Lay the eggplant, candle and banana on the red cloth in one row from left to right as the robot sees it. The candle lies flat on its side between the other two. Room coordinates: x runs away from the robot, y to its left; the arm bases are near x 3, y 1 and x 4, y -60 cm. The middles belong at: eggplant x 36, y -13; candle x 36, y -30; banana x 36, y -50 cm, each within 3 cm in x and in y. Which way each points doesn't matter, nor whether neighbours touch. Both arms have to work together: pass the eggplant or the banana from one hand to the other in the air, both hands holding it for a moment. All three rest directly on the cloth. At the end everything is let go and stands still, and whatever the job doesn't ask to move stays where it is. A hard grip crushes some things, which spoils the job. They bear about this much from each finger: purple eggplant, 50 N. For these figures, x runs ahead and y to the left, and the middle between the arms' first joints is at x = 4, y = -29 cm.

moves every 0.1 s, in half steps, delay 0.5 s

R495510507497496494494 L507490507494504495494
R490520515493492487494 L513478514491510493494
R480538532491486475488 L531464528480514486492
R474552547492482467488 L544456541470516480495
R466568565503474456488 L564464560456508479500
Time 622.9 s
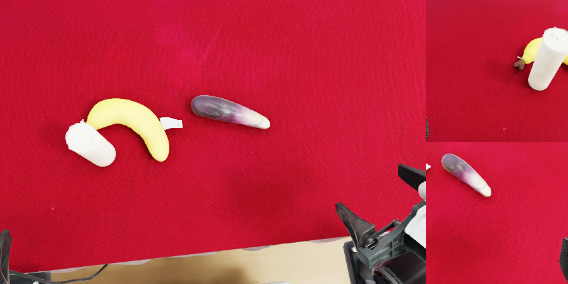C578 R549657263456566561586511550100 L415655248505560580600496497100

R461576574512466451491 L582478572448500476500
R457580580524460452495 L587502583443480485500
R454578581531458455500 L591520587445466492500
R453572577530456467500 L590538589452454500500
R454568571527456477500 L588550589457446505500
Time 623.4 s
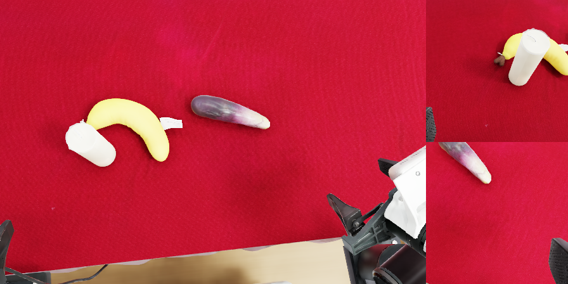C578 R545666268462577551581501558081 L422649254519571568598485488090

R456560563517458490500 L588560589467440508500
R459558556508462501500 L586568589475434509500
R462552550498464514500 L585580586482432512500
R465548544491466523500 L583588586488432513500
R464548534480466536500 L575600579494436513500
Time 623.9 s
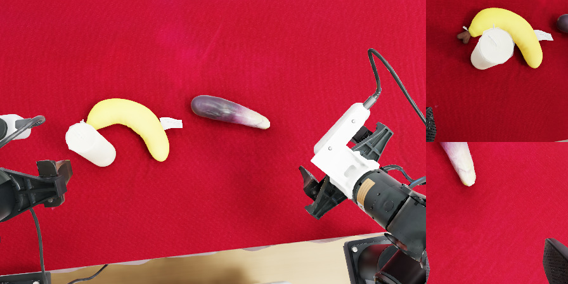C578 R536683283471579555558469576077 L441654271512591539597480516090

R460538536477466546500 L570608573498440516500
R466526532476472548500 L558604559500450514500
R473518525479476544500 L547596548502460514500
R482512516484482534500 L529574531503472510500
R487508511489486525500 L518554520501482508500
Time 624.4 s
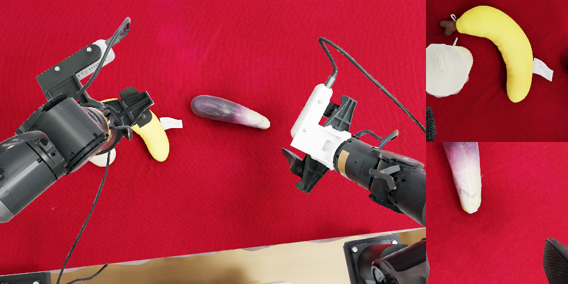C578 R530697293454578543541476588077 L459672290490596525580493560090

R493502507494490515500 L509528511501490506500
R497498506499496508500 L505510507502496504500
hold
hold
hold
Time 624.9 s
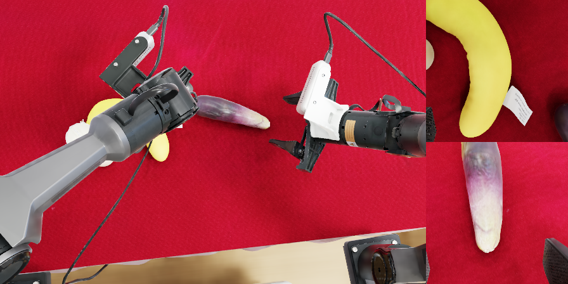C578 R525701298429566523531500595077 L468692299475595520562499579090

hold
hold
hold
hold
hold
hold
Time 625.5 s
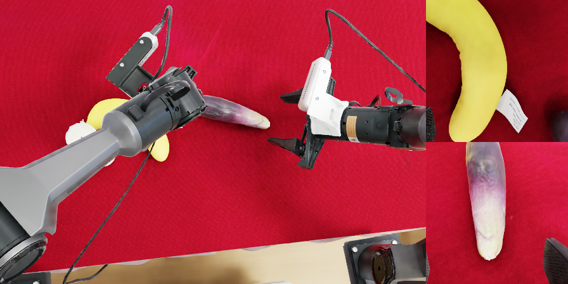C578 R525701298426564522530502595077 L469693300474594520560499580090

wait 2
R485512504500498500500 L494514501498498504500
R473524509498498502500 L485526504495496506500
R450542516 L473548509493494511500
R435552525 L462562512492492515500
R437548525502500498500 L458570515492492517500
R447542524 L458570515492492517500
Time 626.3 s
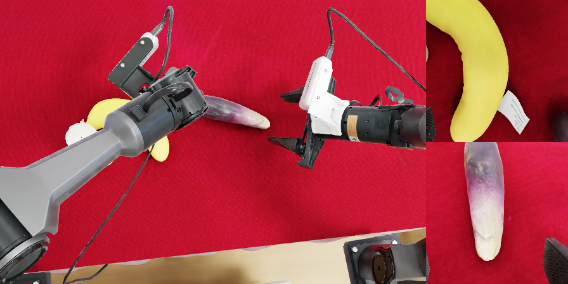C578 R525702299426564522530502595077 L469694300473594520560500580090

R459534519 L466558514494494513500
R468530514 L472546513497494508500
R479520508502502498494 L479536512
R489512505502502498494 L484532512
R496504502502502498488 L489522509500498498494
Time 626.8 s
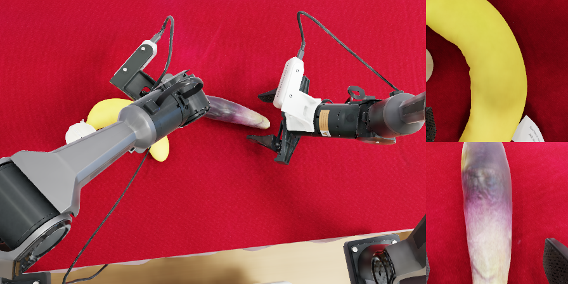C578 R513711302425563520528503596077 L463706301462592513557512581090

R496500502500500498488 L489516505500498498494
R496500500500500500488 L490510501500498498488
R496500500500500500488 L492508501500500500488
R498500500500500500488 L492506501500500500488
R498500500500500500488 L494504501500498500488
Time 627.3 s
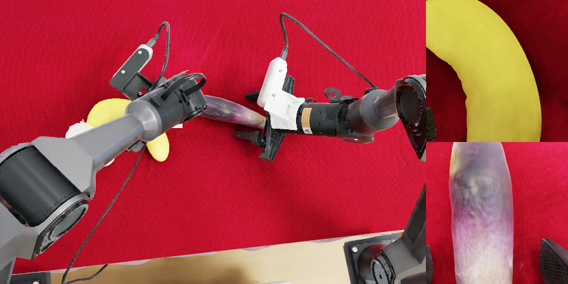C578 R510715304426564521528502596067 L460713302458590511555515582087

R500502500500500500488 L494504499498498500488
R500500500500502500488 L496502500498500500488
R500500500500502500488 L498502500500500500488
R500500500500500500488 L500502498500500500488
R500500498500500500488 L502502498500500498488
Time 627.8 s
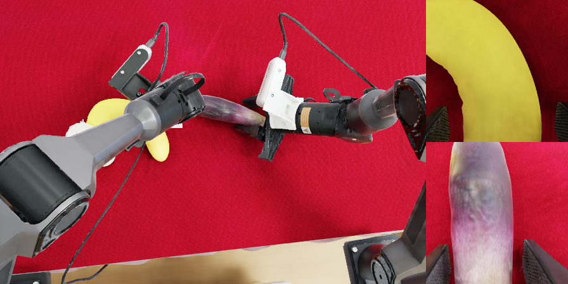C578 R509715304426564521528501596043 L459714302458590511555515582066

R500500498500500500488 L500502498500500498488
R500500498500498500494 L500500498500500500488
R500500498500500500494 L500500498500500500488
R500500498500500500494 L500500500500500500488
R500500498498500500504 L500500500500500500494
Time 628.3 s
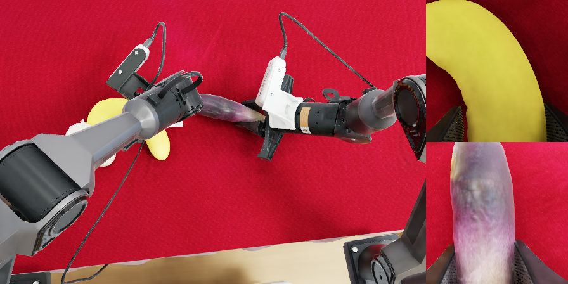C578 R509715304426564521529501596033 L458714303458590511554515583049

R500484498 L500482500500500498494
R500466498 L500462500500502496494
R510434497498504500500 L512432499501512492504
R521408494498506500500 L528406501501522488500
R572422490498524500500 L556416502497540490500
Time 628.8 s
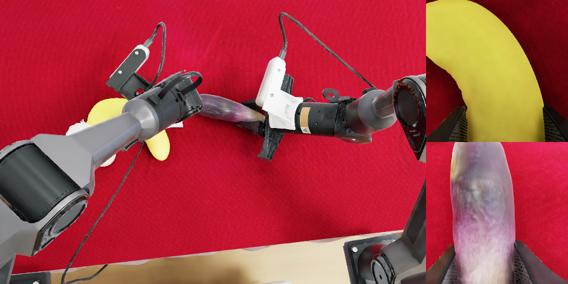C578 R509715304426564521529501596033 L458714303458590511554515583046

R618444489498540500500 L580438501495556493500
R652470491500556498500 L603462500493566495500
R664480495500566498500 L613474501492570497500
R662484495506568497500 L615482501492570499500
R659482498508570497500 L613488501492572501500
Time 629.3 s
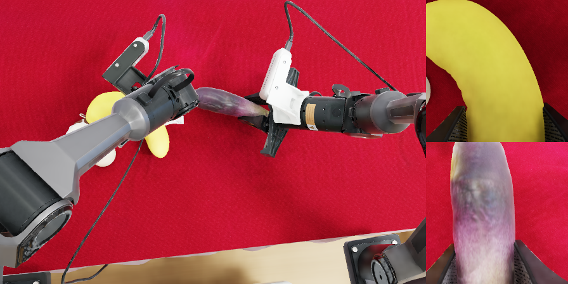C578 R512702304426563524533502594033 L461704304464592515563512577046

R655478500513570493500 L613490501494572501500
R653476500515568494500 L615488501496572502500
R639478498515562492500 L617488499498572500500
R627480497513554489500 L619488500500572500500
R597482497511540491500 L619486498502572500500
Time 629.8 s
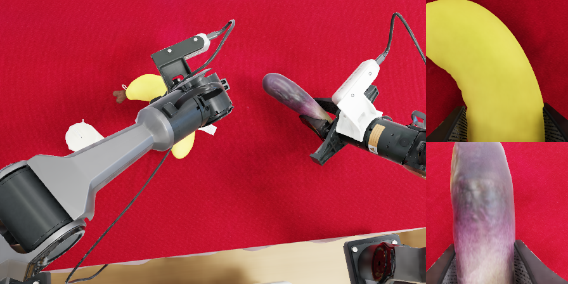C578 R545698302446565554571501570033 L482700305477594525592512538046

R573486498509530493500 L621486500506572499500
R540488501506516497500 L621484498508572499500
R518490502506508499500 L621484498510572497500
R508490503506504499500 L619490498514568498500
R504490502 L617496495517566496500
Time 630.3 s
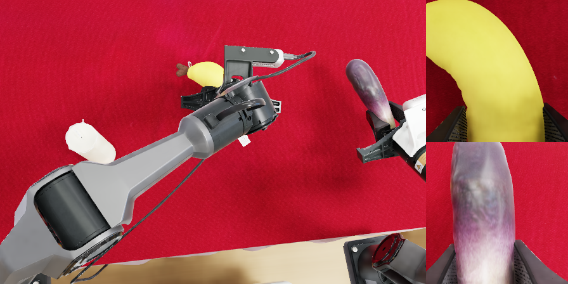C578 R573696302478563574594492534033 L506700307492594532599513489046

R504492502 L589522496515550496500
R504492502 L565548493511536495500
R502494502 L541550497507518495500
R502496500 L526542499505510494500
L518528498502506496500
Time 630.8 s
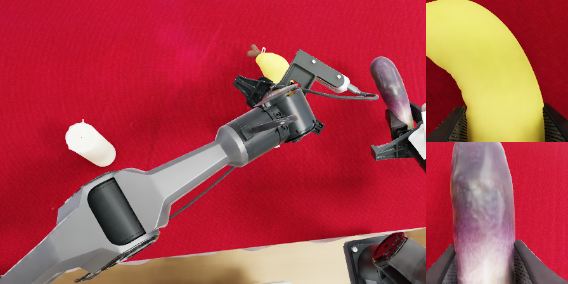C578 R577695302484562577595489528033 L529701308509592538582515445046

L516518500502504496500
L514504500504502496500
L514494500505502494500
L512494497
L510494497
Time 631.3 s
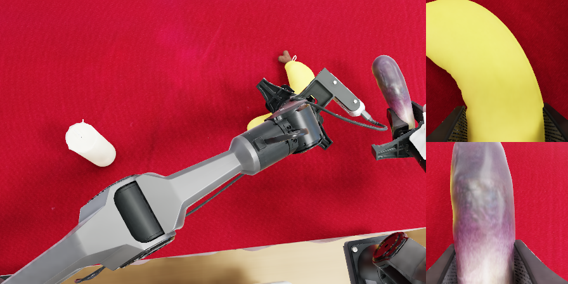C578 R578694302485561578596489527033 L535713307515591539574516434046

L508492497
L509492495
L509494495
L508494497
L506494497
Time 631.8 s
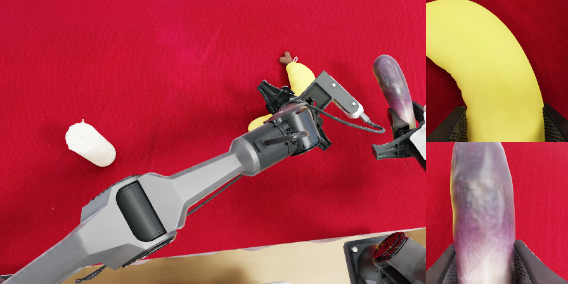C578 R578694302485561578596489527033 L536714308517590540574516434046

L504494496
L504494498
L502496500
L502496502
L500496502
L500496502
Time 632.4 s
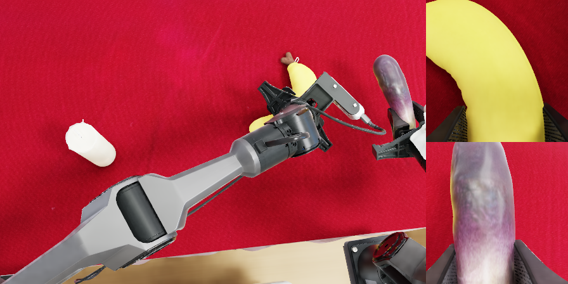C578 R578694302485561578596489527033 L536714307517590540573516434046

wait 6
L500498502500500500533
L500496502500500500533
L500498500500500500521
L500496500
L496482496
L495468491
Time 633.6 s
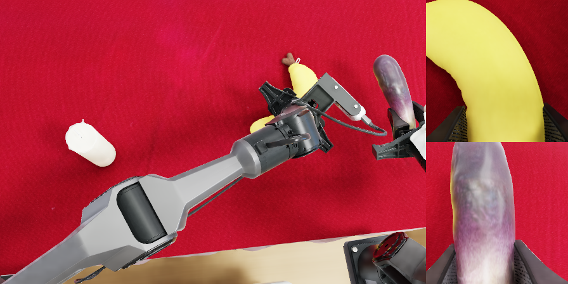C578 R578694302485561578596489527033 L537714307517590540573516434058

L484444478496500502500
L474428467492500501500
L451438454483498494510
L437454450473498489510
L423476453470492478505
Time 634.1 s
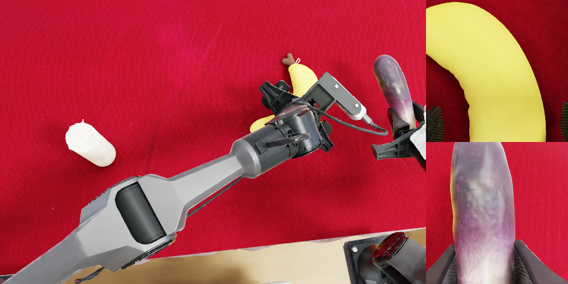C578 R578694302485561578596489527033 L537711307518590541573515434079

L414490460469486472500
L408494463472478467500
L408492461476474465500
L406488459482468462500
L402486458486462462500
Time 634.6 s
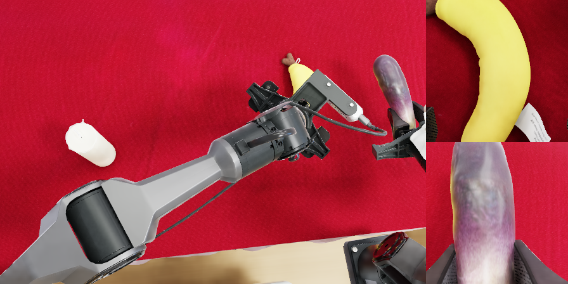C578 R578694302485561578596489527033 L528697298523592530575503434088

L396484458494456463500
L390484455500452464500
L380484454510448467500
L372482455518446470500
L364482456527446477500
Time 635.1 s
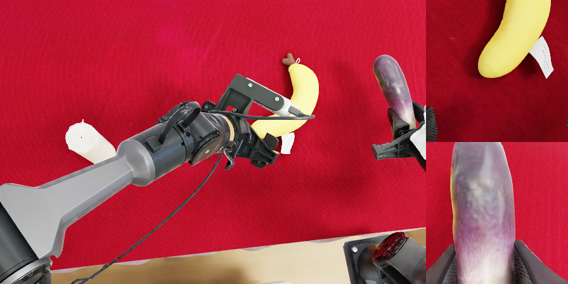C578 R578694302485561578596489527033 L507694289541589522584473453088

L362482454532446482500
L358486457539454494500
L353490463542458505500
L364498474544468523500
L373506485542472537500
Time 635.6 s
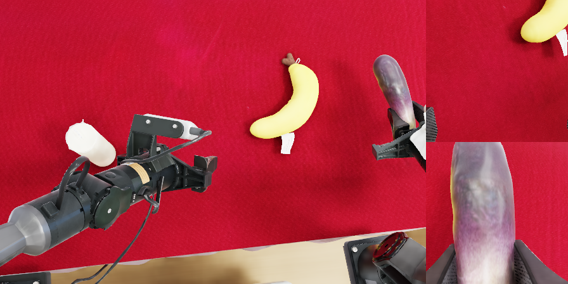C578 R578694302485561578596489527033 L481689277549575544587454481088

L399512500536476551500
L424516511532478558500
L450520516524480557500
L468518518518482550500
L482514516512484538500
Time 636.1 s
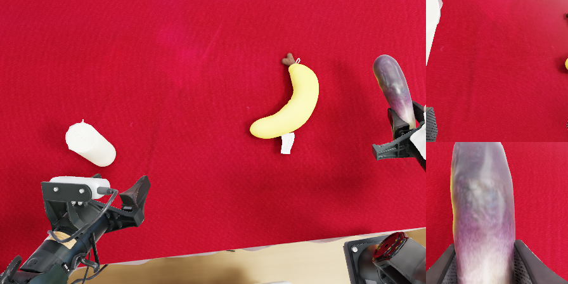C578 R578694302485561578596489527033 L454686269531558575592461492088

L488512513509488529500
L493508507506494519500
L494506503503496512500
L496504502501498508500
L496504500501500506500
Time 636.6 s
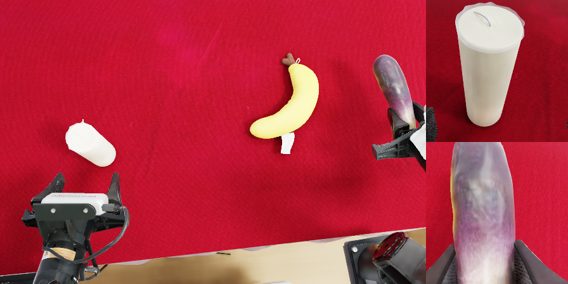C578 R578694302485561578596489527033 L444689272501550587600493502088

L496504500501500506500
L496504500501500506500
L496504500
hold
hold
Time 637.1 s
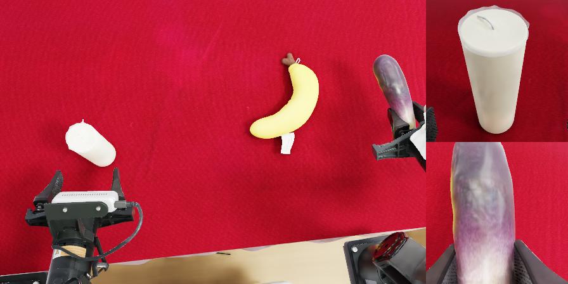C578 R578694302485561578596489527033 L444690273496548587600499505088

hold
hold
hold
L498508514500496502500
L497514528500492502500
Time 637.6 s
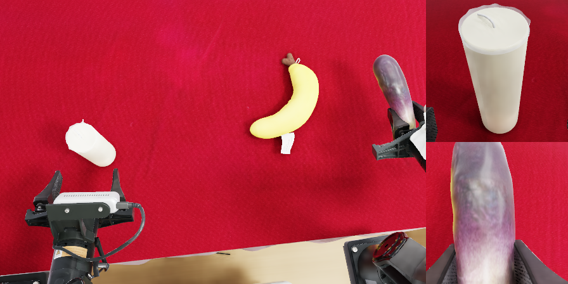C578 R578694302485561578596489527033 L443690273495548588600501505088

L496526550498488498500
L500534566498488496500
L505536565497492494500
L505534557497496492500
L505528545497500494500
L504524537496502496500
L505516523498502496494
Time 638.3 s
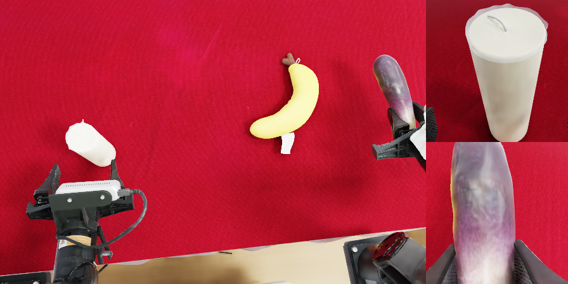C578 R578694302485561578596489527033 L441694279488547587599503512088

L507510513498502496494
L505504507498500498488
L506502505498500498488
L504502504498500498488
L502502502498502498488
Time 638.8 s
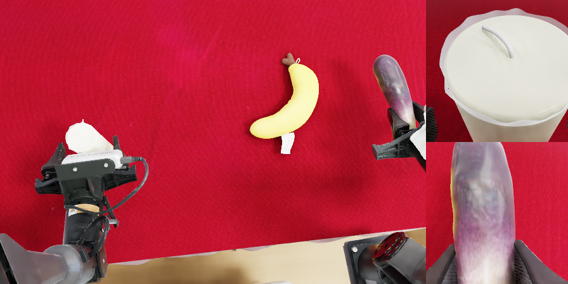C578 R578694302485561578596489527033 L441699288487549586599501515086

L502502502498502500488
L502502500498502500488
L500502500498500500488
L500500500500500500488
L500498500500500500488
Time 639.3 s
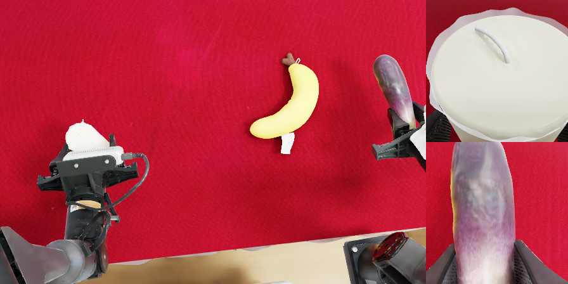C578 R578694302485561578596489527033 L441699289487549586599500515065

L500498500500500500488
L500498500500500500494
L500484500502500500494
L500470500502500502494
L500442502502498500504
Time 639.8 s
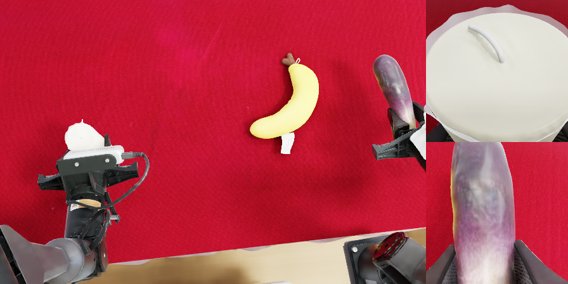C578 R578694302485561578596489527033 L441700289488550586599500514049

L498418504502496496500
L511424511497494473500
L522442515491490453500
L532470520485488440500
L540488521481486435500
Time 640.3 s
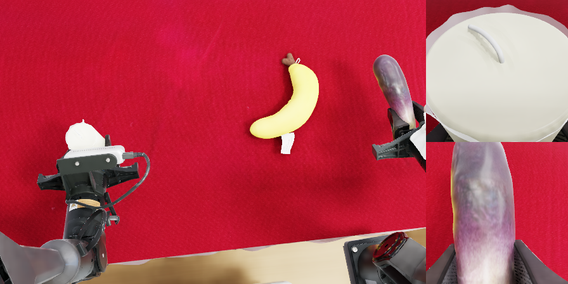C578 R578694302485561578596489527033 L442697288488551585599501513049

L544500523477484435500
L548502524475484435500
L551500526473486435500
L553500528471484436500
L557500529465484440500
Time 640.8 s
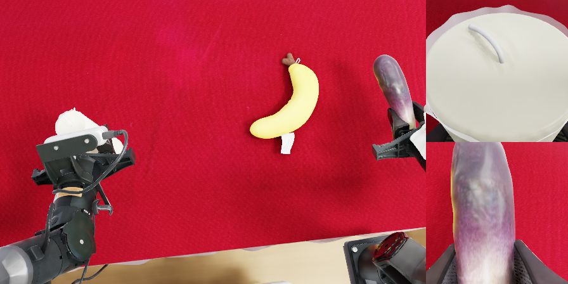C578 R578694302485561578596489527033 L445689290499561579594474522049

L557502529460484443500
L557508527456486449500
L558512525451486452500
L558512525447488456500
L558512523440488459500
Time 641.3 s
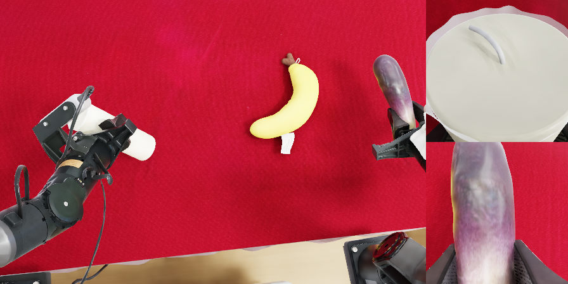C578 R578694302485561578596489527033 L455692294520574564570444543049

L558512521437492469500
L560512521435494472500
L560512521432496482500
L562510519429500488500
L558514519434502498500
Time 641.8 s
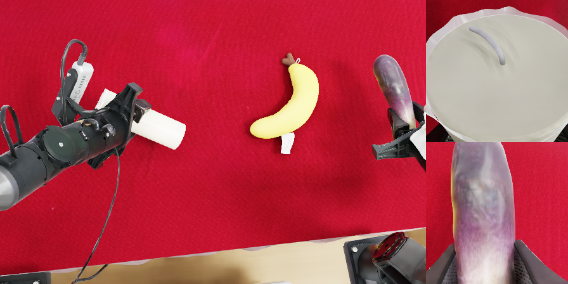C578 R578694302485561578596489527033 L466696299541583539546445570049

L557518515437506507500
L541544509455504509500
L530566499469504508500
L519564492483504504500
L515552494492502501500
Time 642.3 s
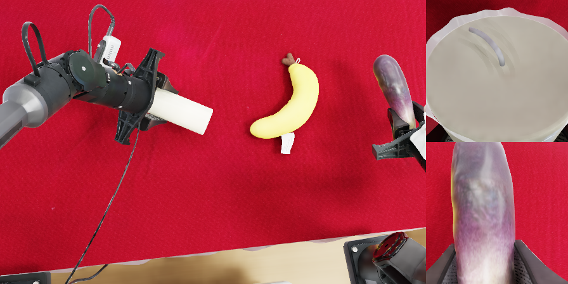C578 R578694302485561578596489527033 L478700305551586500538478590049

L513532495
L514522502
L516510504
L516500500
L516494500
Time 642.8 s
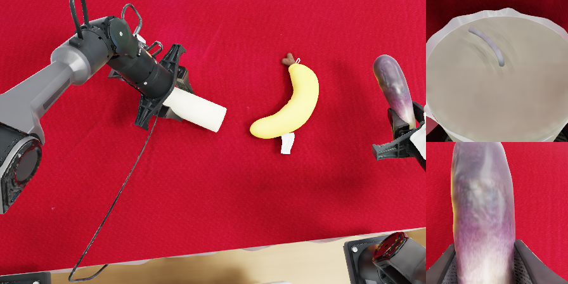C578 R578694302485561578596489527033 L481714306545587479540501592049

L516492500
L516492500
L516492500
L514494500
L510494501
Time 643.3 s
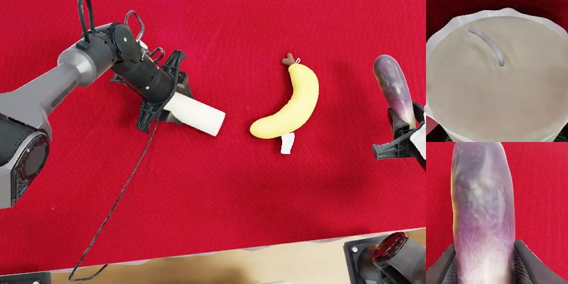C578 R578694302485561578596489527033 L481717307544587480541501591049

L504496500
hold
hold
hold
R482500500498494502500 L500498500500500500531
R464500502498490502500 L500498500500500500531
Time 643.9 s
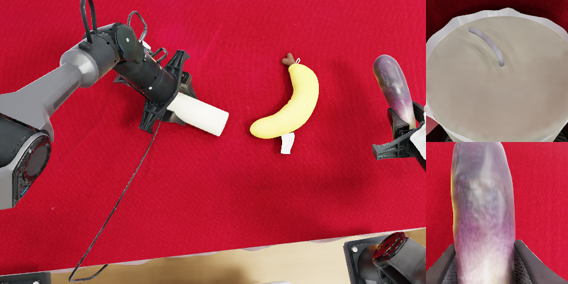C578 R578694302485561578596489527033 L483717307546587480540500591049

R430500500496480502500 L498498500500500500519
R404502497494472503500
R380502496492462503500 L492484501
R364500496491456505500 L486470502
R354500495492452503500 L475440503500502504500
R353498499492452503500 L465418506501502508500
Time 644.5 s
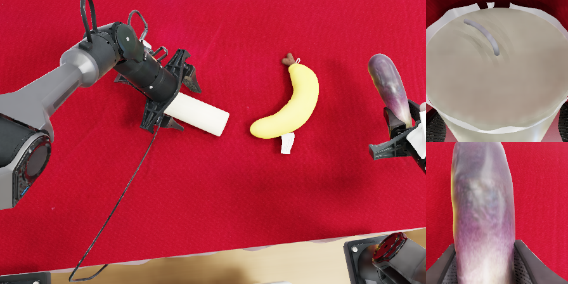C578 R573693303480560577594489533033 L484716307546586480540500592078

R354494507494456501500 L457398505511500523500
R352494507492458503500 L451388502522498537500
R350496507492464503500 L454390497531494546500
R350496507492468503500 L461394489537494549500
R350496505492474503500 L469410490537490545500
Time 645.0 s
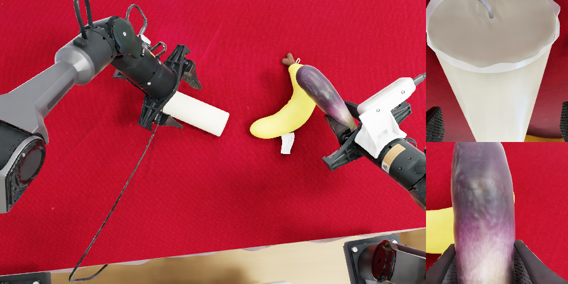C578 R543693300453563562576492565033 L483707307546586480542498591078

R352496505492480503500 L469424492534488538500
R369496505492486503500 L470448495527490529500
R384498507494492503500 L472466495520492522500
R413498506496496502500 L478488497510494515500
R435498505496498502500 L482500498503496510500
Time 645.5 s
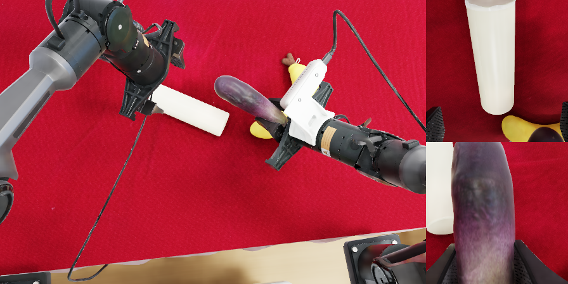C578 R511692300436564543553496585033 L476683308522597502541488590078

R463500506 L486506498499498508500
R481500506 L488508497499498506500
R491500505 L488508499
R493500505 L490508499
R493500505 L492506499
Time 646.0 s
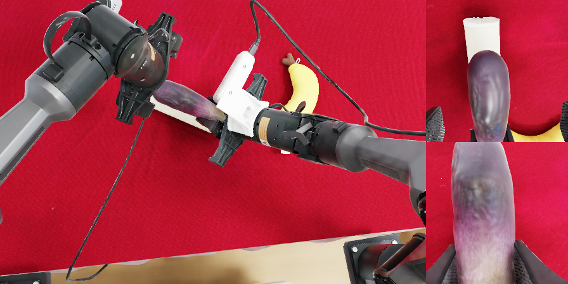C578 R489692300431564535545500589033 L474674308511598517539480590078

R493498505 L496504500
R496498504 L498502498
hold
hold
hold
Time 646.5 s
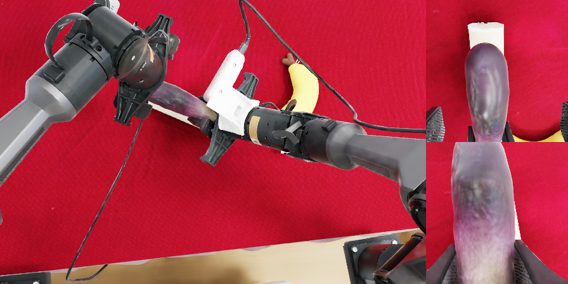C578 R488692300431564534545501589033 L473674307509598517539481590078

hold
L496516500498500500500
L492532497498498502500
L492558501
L497574512498498500500
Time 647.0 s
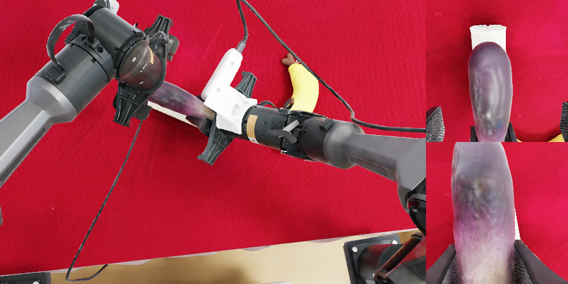C578 R487692301432564534546501589033 L472675307508598516539482590078

L502572516
L502568518
L502558516
L500550516
L499534512500498500494
L497522510500498500494
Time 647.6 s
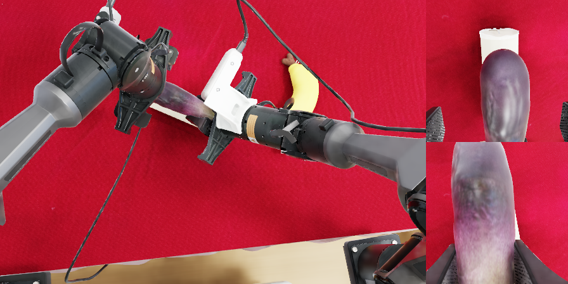C578 R487692301432564534546501589033 L472684306506599514539484591078

L497514508500498500488
L497512508500498500488
L495512507500498500488
L495512507500498500488
L497510506500498500488
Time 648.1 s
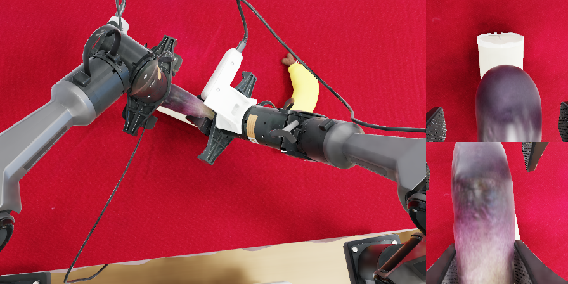C578 R487692301432564534546501589033 L472692307506599514539484591073

L498506504500498500488
L500502502500500500488
L500502500500500500488
L498502498500500500488
L498502498500500500488
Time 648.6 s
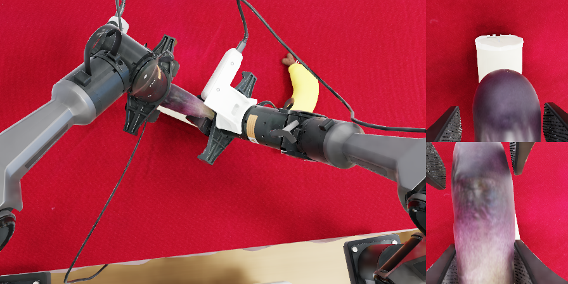C578 R487692301432564534546501589033 L472693308506599514539484591050

L498500498500500500488
L498500498500500502488
L498500498500500502494
L498500498498500500494
L498500500500500500494
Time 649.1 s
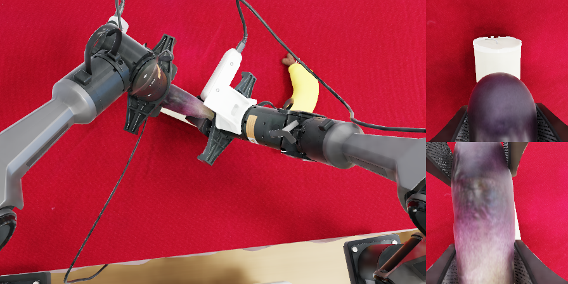C578 R487692300432564534545501589033 L472693308507599515538484591039

L498500500500500502504
hold
hold
hold
R500500500500500500534
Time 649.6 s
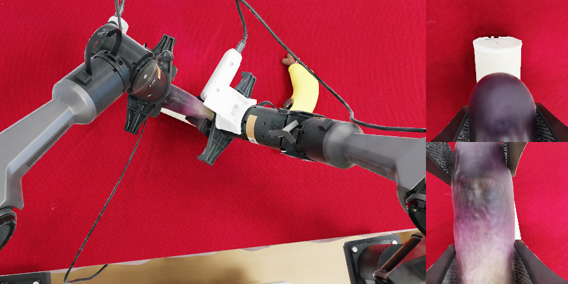C578 R487692300432564534545501589033 L472693308507599515538484591038

R500498500500500500534
R500498500500500500521
L504496500
R509490495 L504496500
R515480492500500502500 L504496500
R528462483500500504500 L486500500498502498500
R543454475500500502500 L466504500
R550442470504500502500 L432510500498504500500
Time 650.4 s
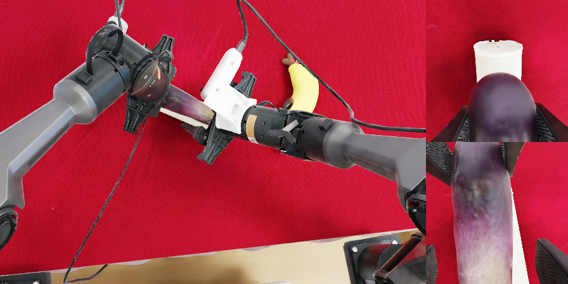C578 R487692301431564534546502589066 L471694308506599515538484591038

R552434470508500503500 L405512499
R543434475511502505500 L381514504502504496500
R532438482513502506500 L364516506504504496500
R521456488512500503500 L364524506506504497500
R517470494508500503500 L370528507508502497500
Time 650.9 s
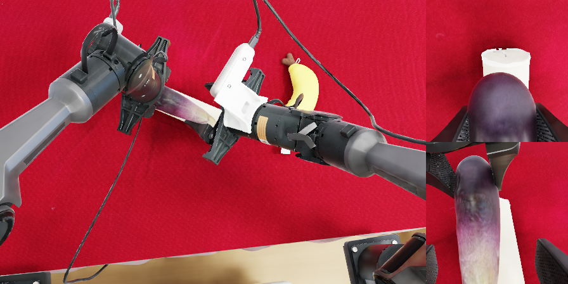C578 R491680299428559536547503588066 L465696307504599512539487591038

R513492495 L414548508509502495500
R510506497 L453564509508502497500
R508512497 L487560511506502497500
R506512497 L501554508
R507512495 L505542507
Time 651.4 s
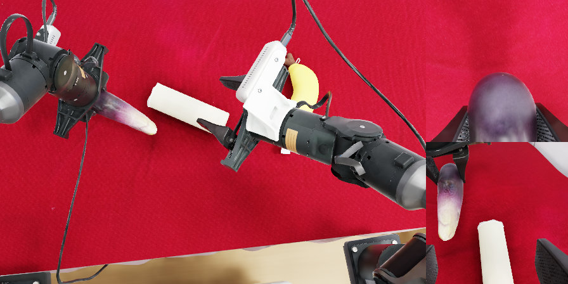C578 R495664296424549542547498588066 L436702307504599511539489591038

R506512497 L504534504
R506512497 L504522504
R504508498 L504512502
R502506498 L504504502
L504502502
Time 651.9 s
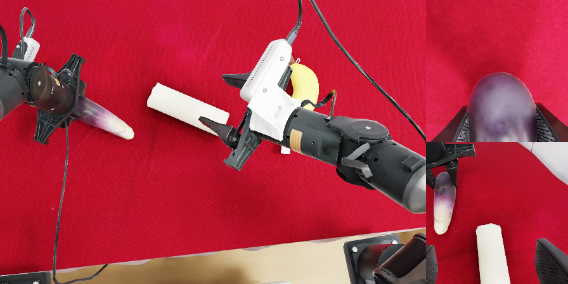C578 R496663296424548542547498588066 L430713307505599513539486591038

L504502502
L504502502
hold
hold
hold
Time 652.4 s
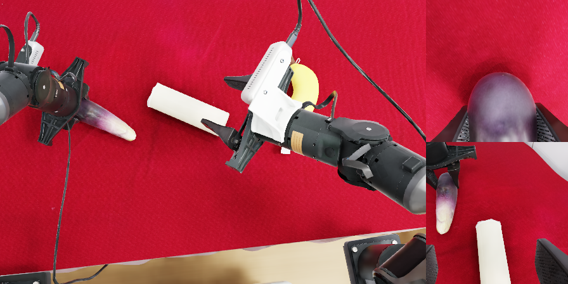C578 R497665295424550542547497588066 L430715307505599513540486591038

hold
hold
L500500500500500500532
L500500500500500500532
L500498500500500500519
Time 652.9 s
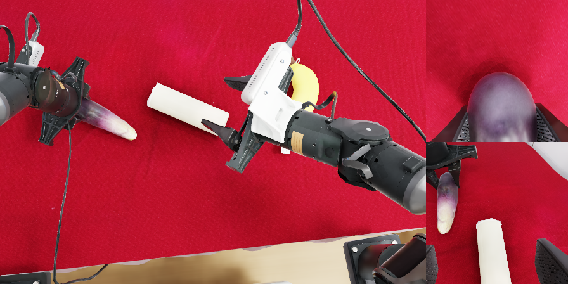C578 R497665295424550542547497588066 L431715308506599514539485591038

hold
L498484498
L498472496
L497444492
L497422490
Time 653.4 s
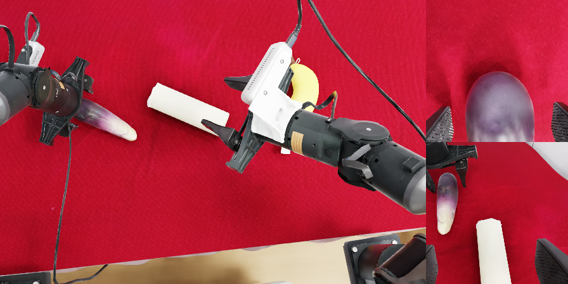C578 R497665295424550542547497588066 L431715308506599514539484591068

L495402489502500500500
L495390491506500499500
L496394496510500497500
L498402498514500498500
L500424498514500498500
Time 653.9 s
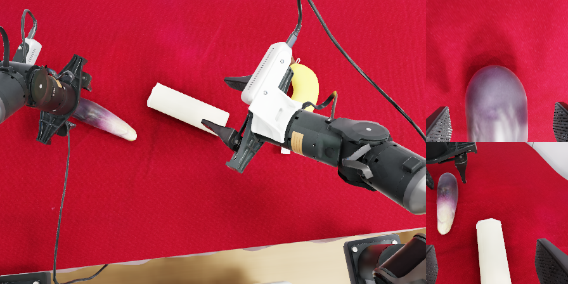C578 R497665295424550542547497588066 L430709307506599515539484590068

L500438500512500497500
L498462500508498499500
L498478498
L500488498
L500492498
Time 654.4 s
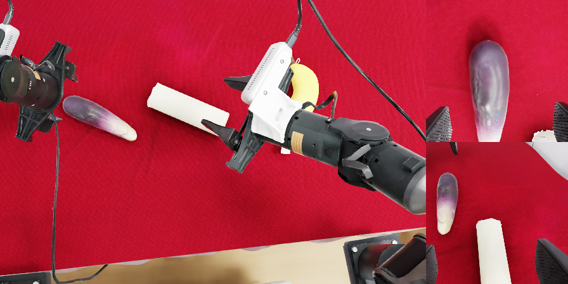C578 R497665295424550542547497588066 L430690306508597521539477589068

L498492498
L498492498
L500492498
L500494498
hold
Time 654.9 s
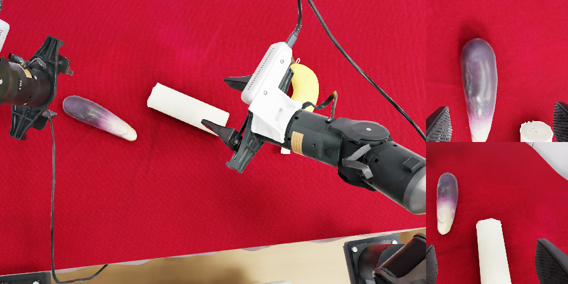C578 R497665295424550542547497588066 L430687306508597525539474588068

hold
hold
hold
hold
hold
hold
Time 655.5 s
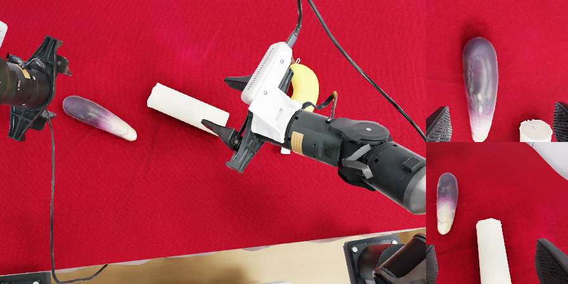C578 R497665295424550542547497588066 L430686306508597524538474589068

hold
hold
hold
hold
hold
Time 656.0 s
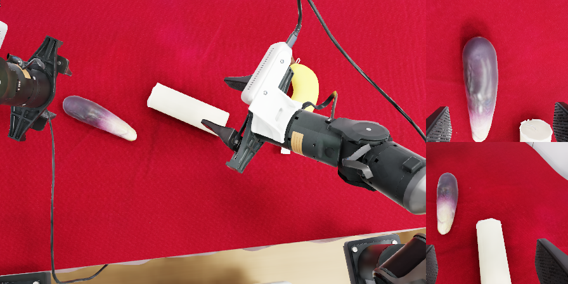C578 R497665295424550542547497588066 L430686306508597524538474589068

hold
hold
hold
hold
hold
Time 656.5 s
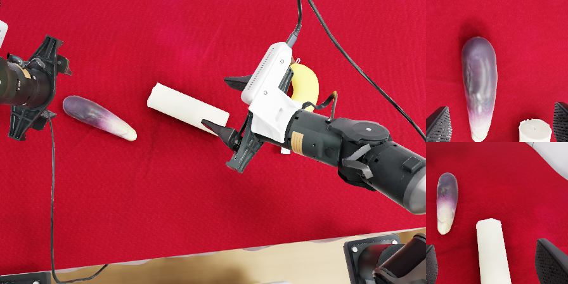C578 R497665295424550542547497588066 L430686306508597525538474589068

done
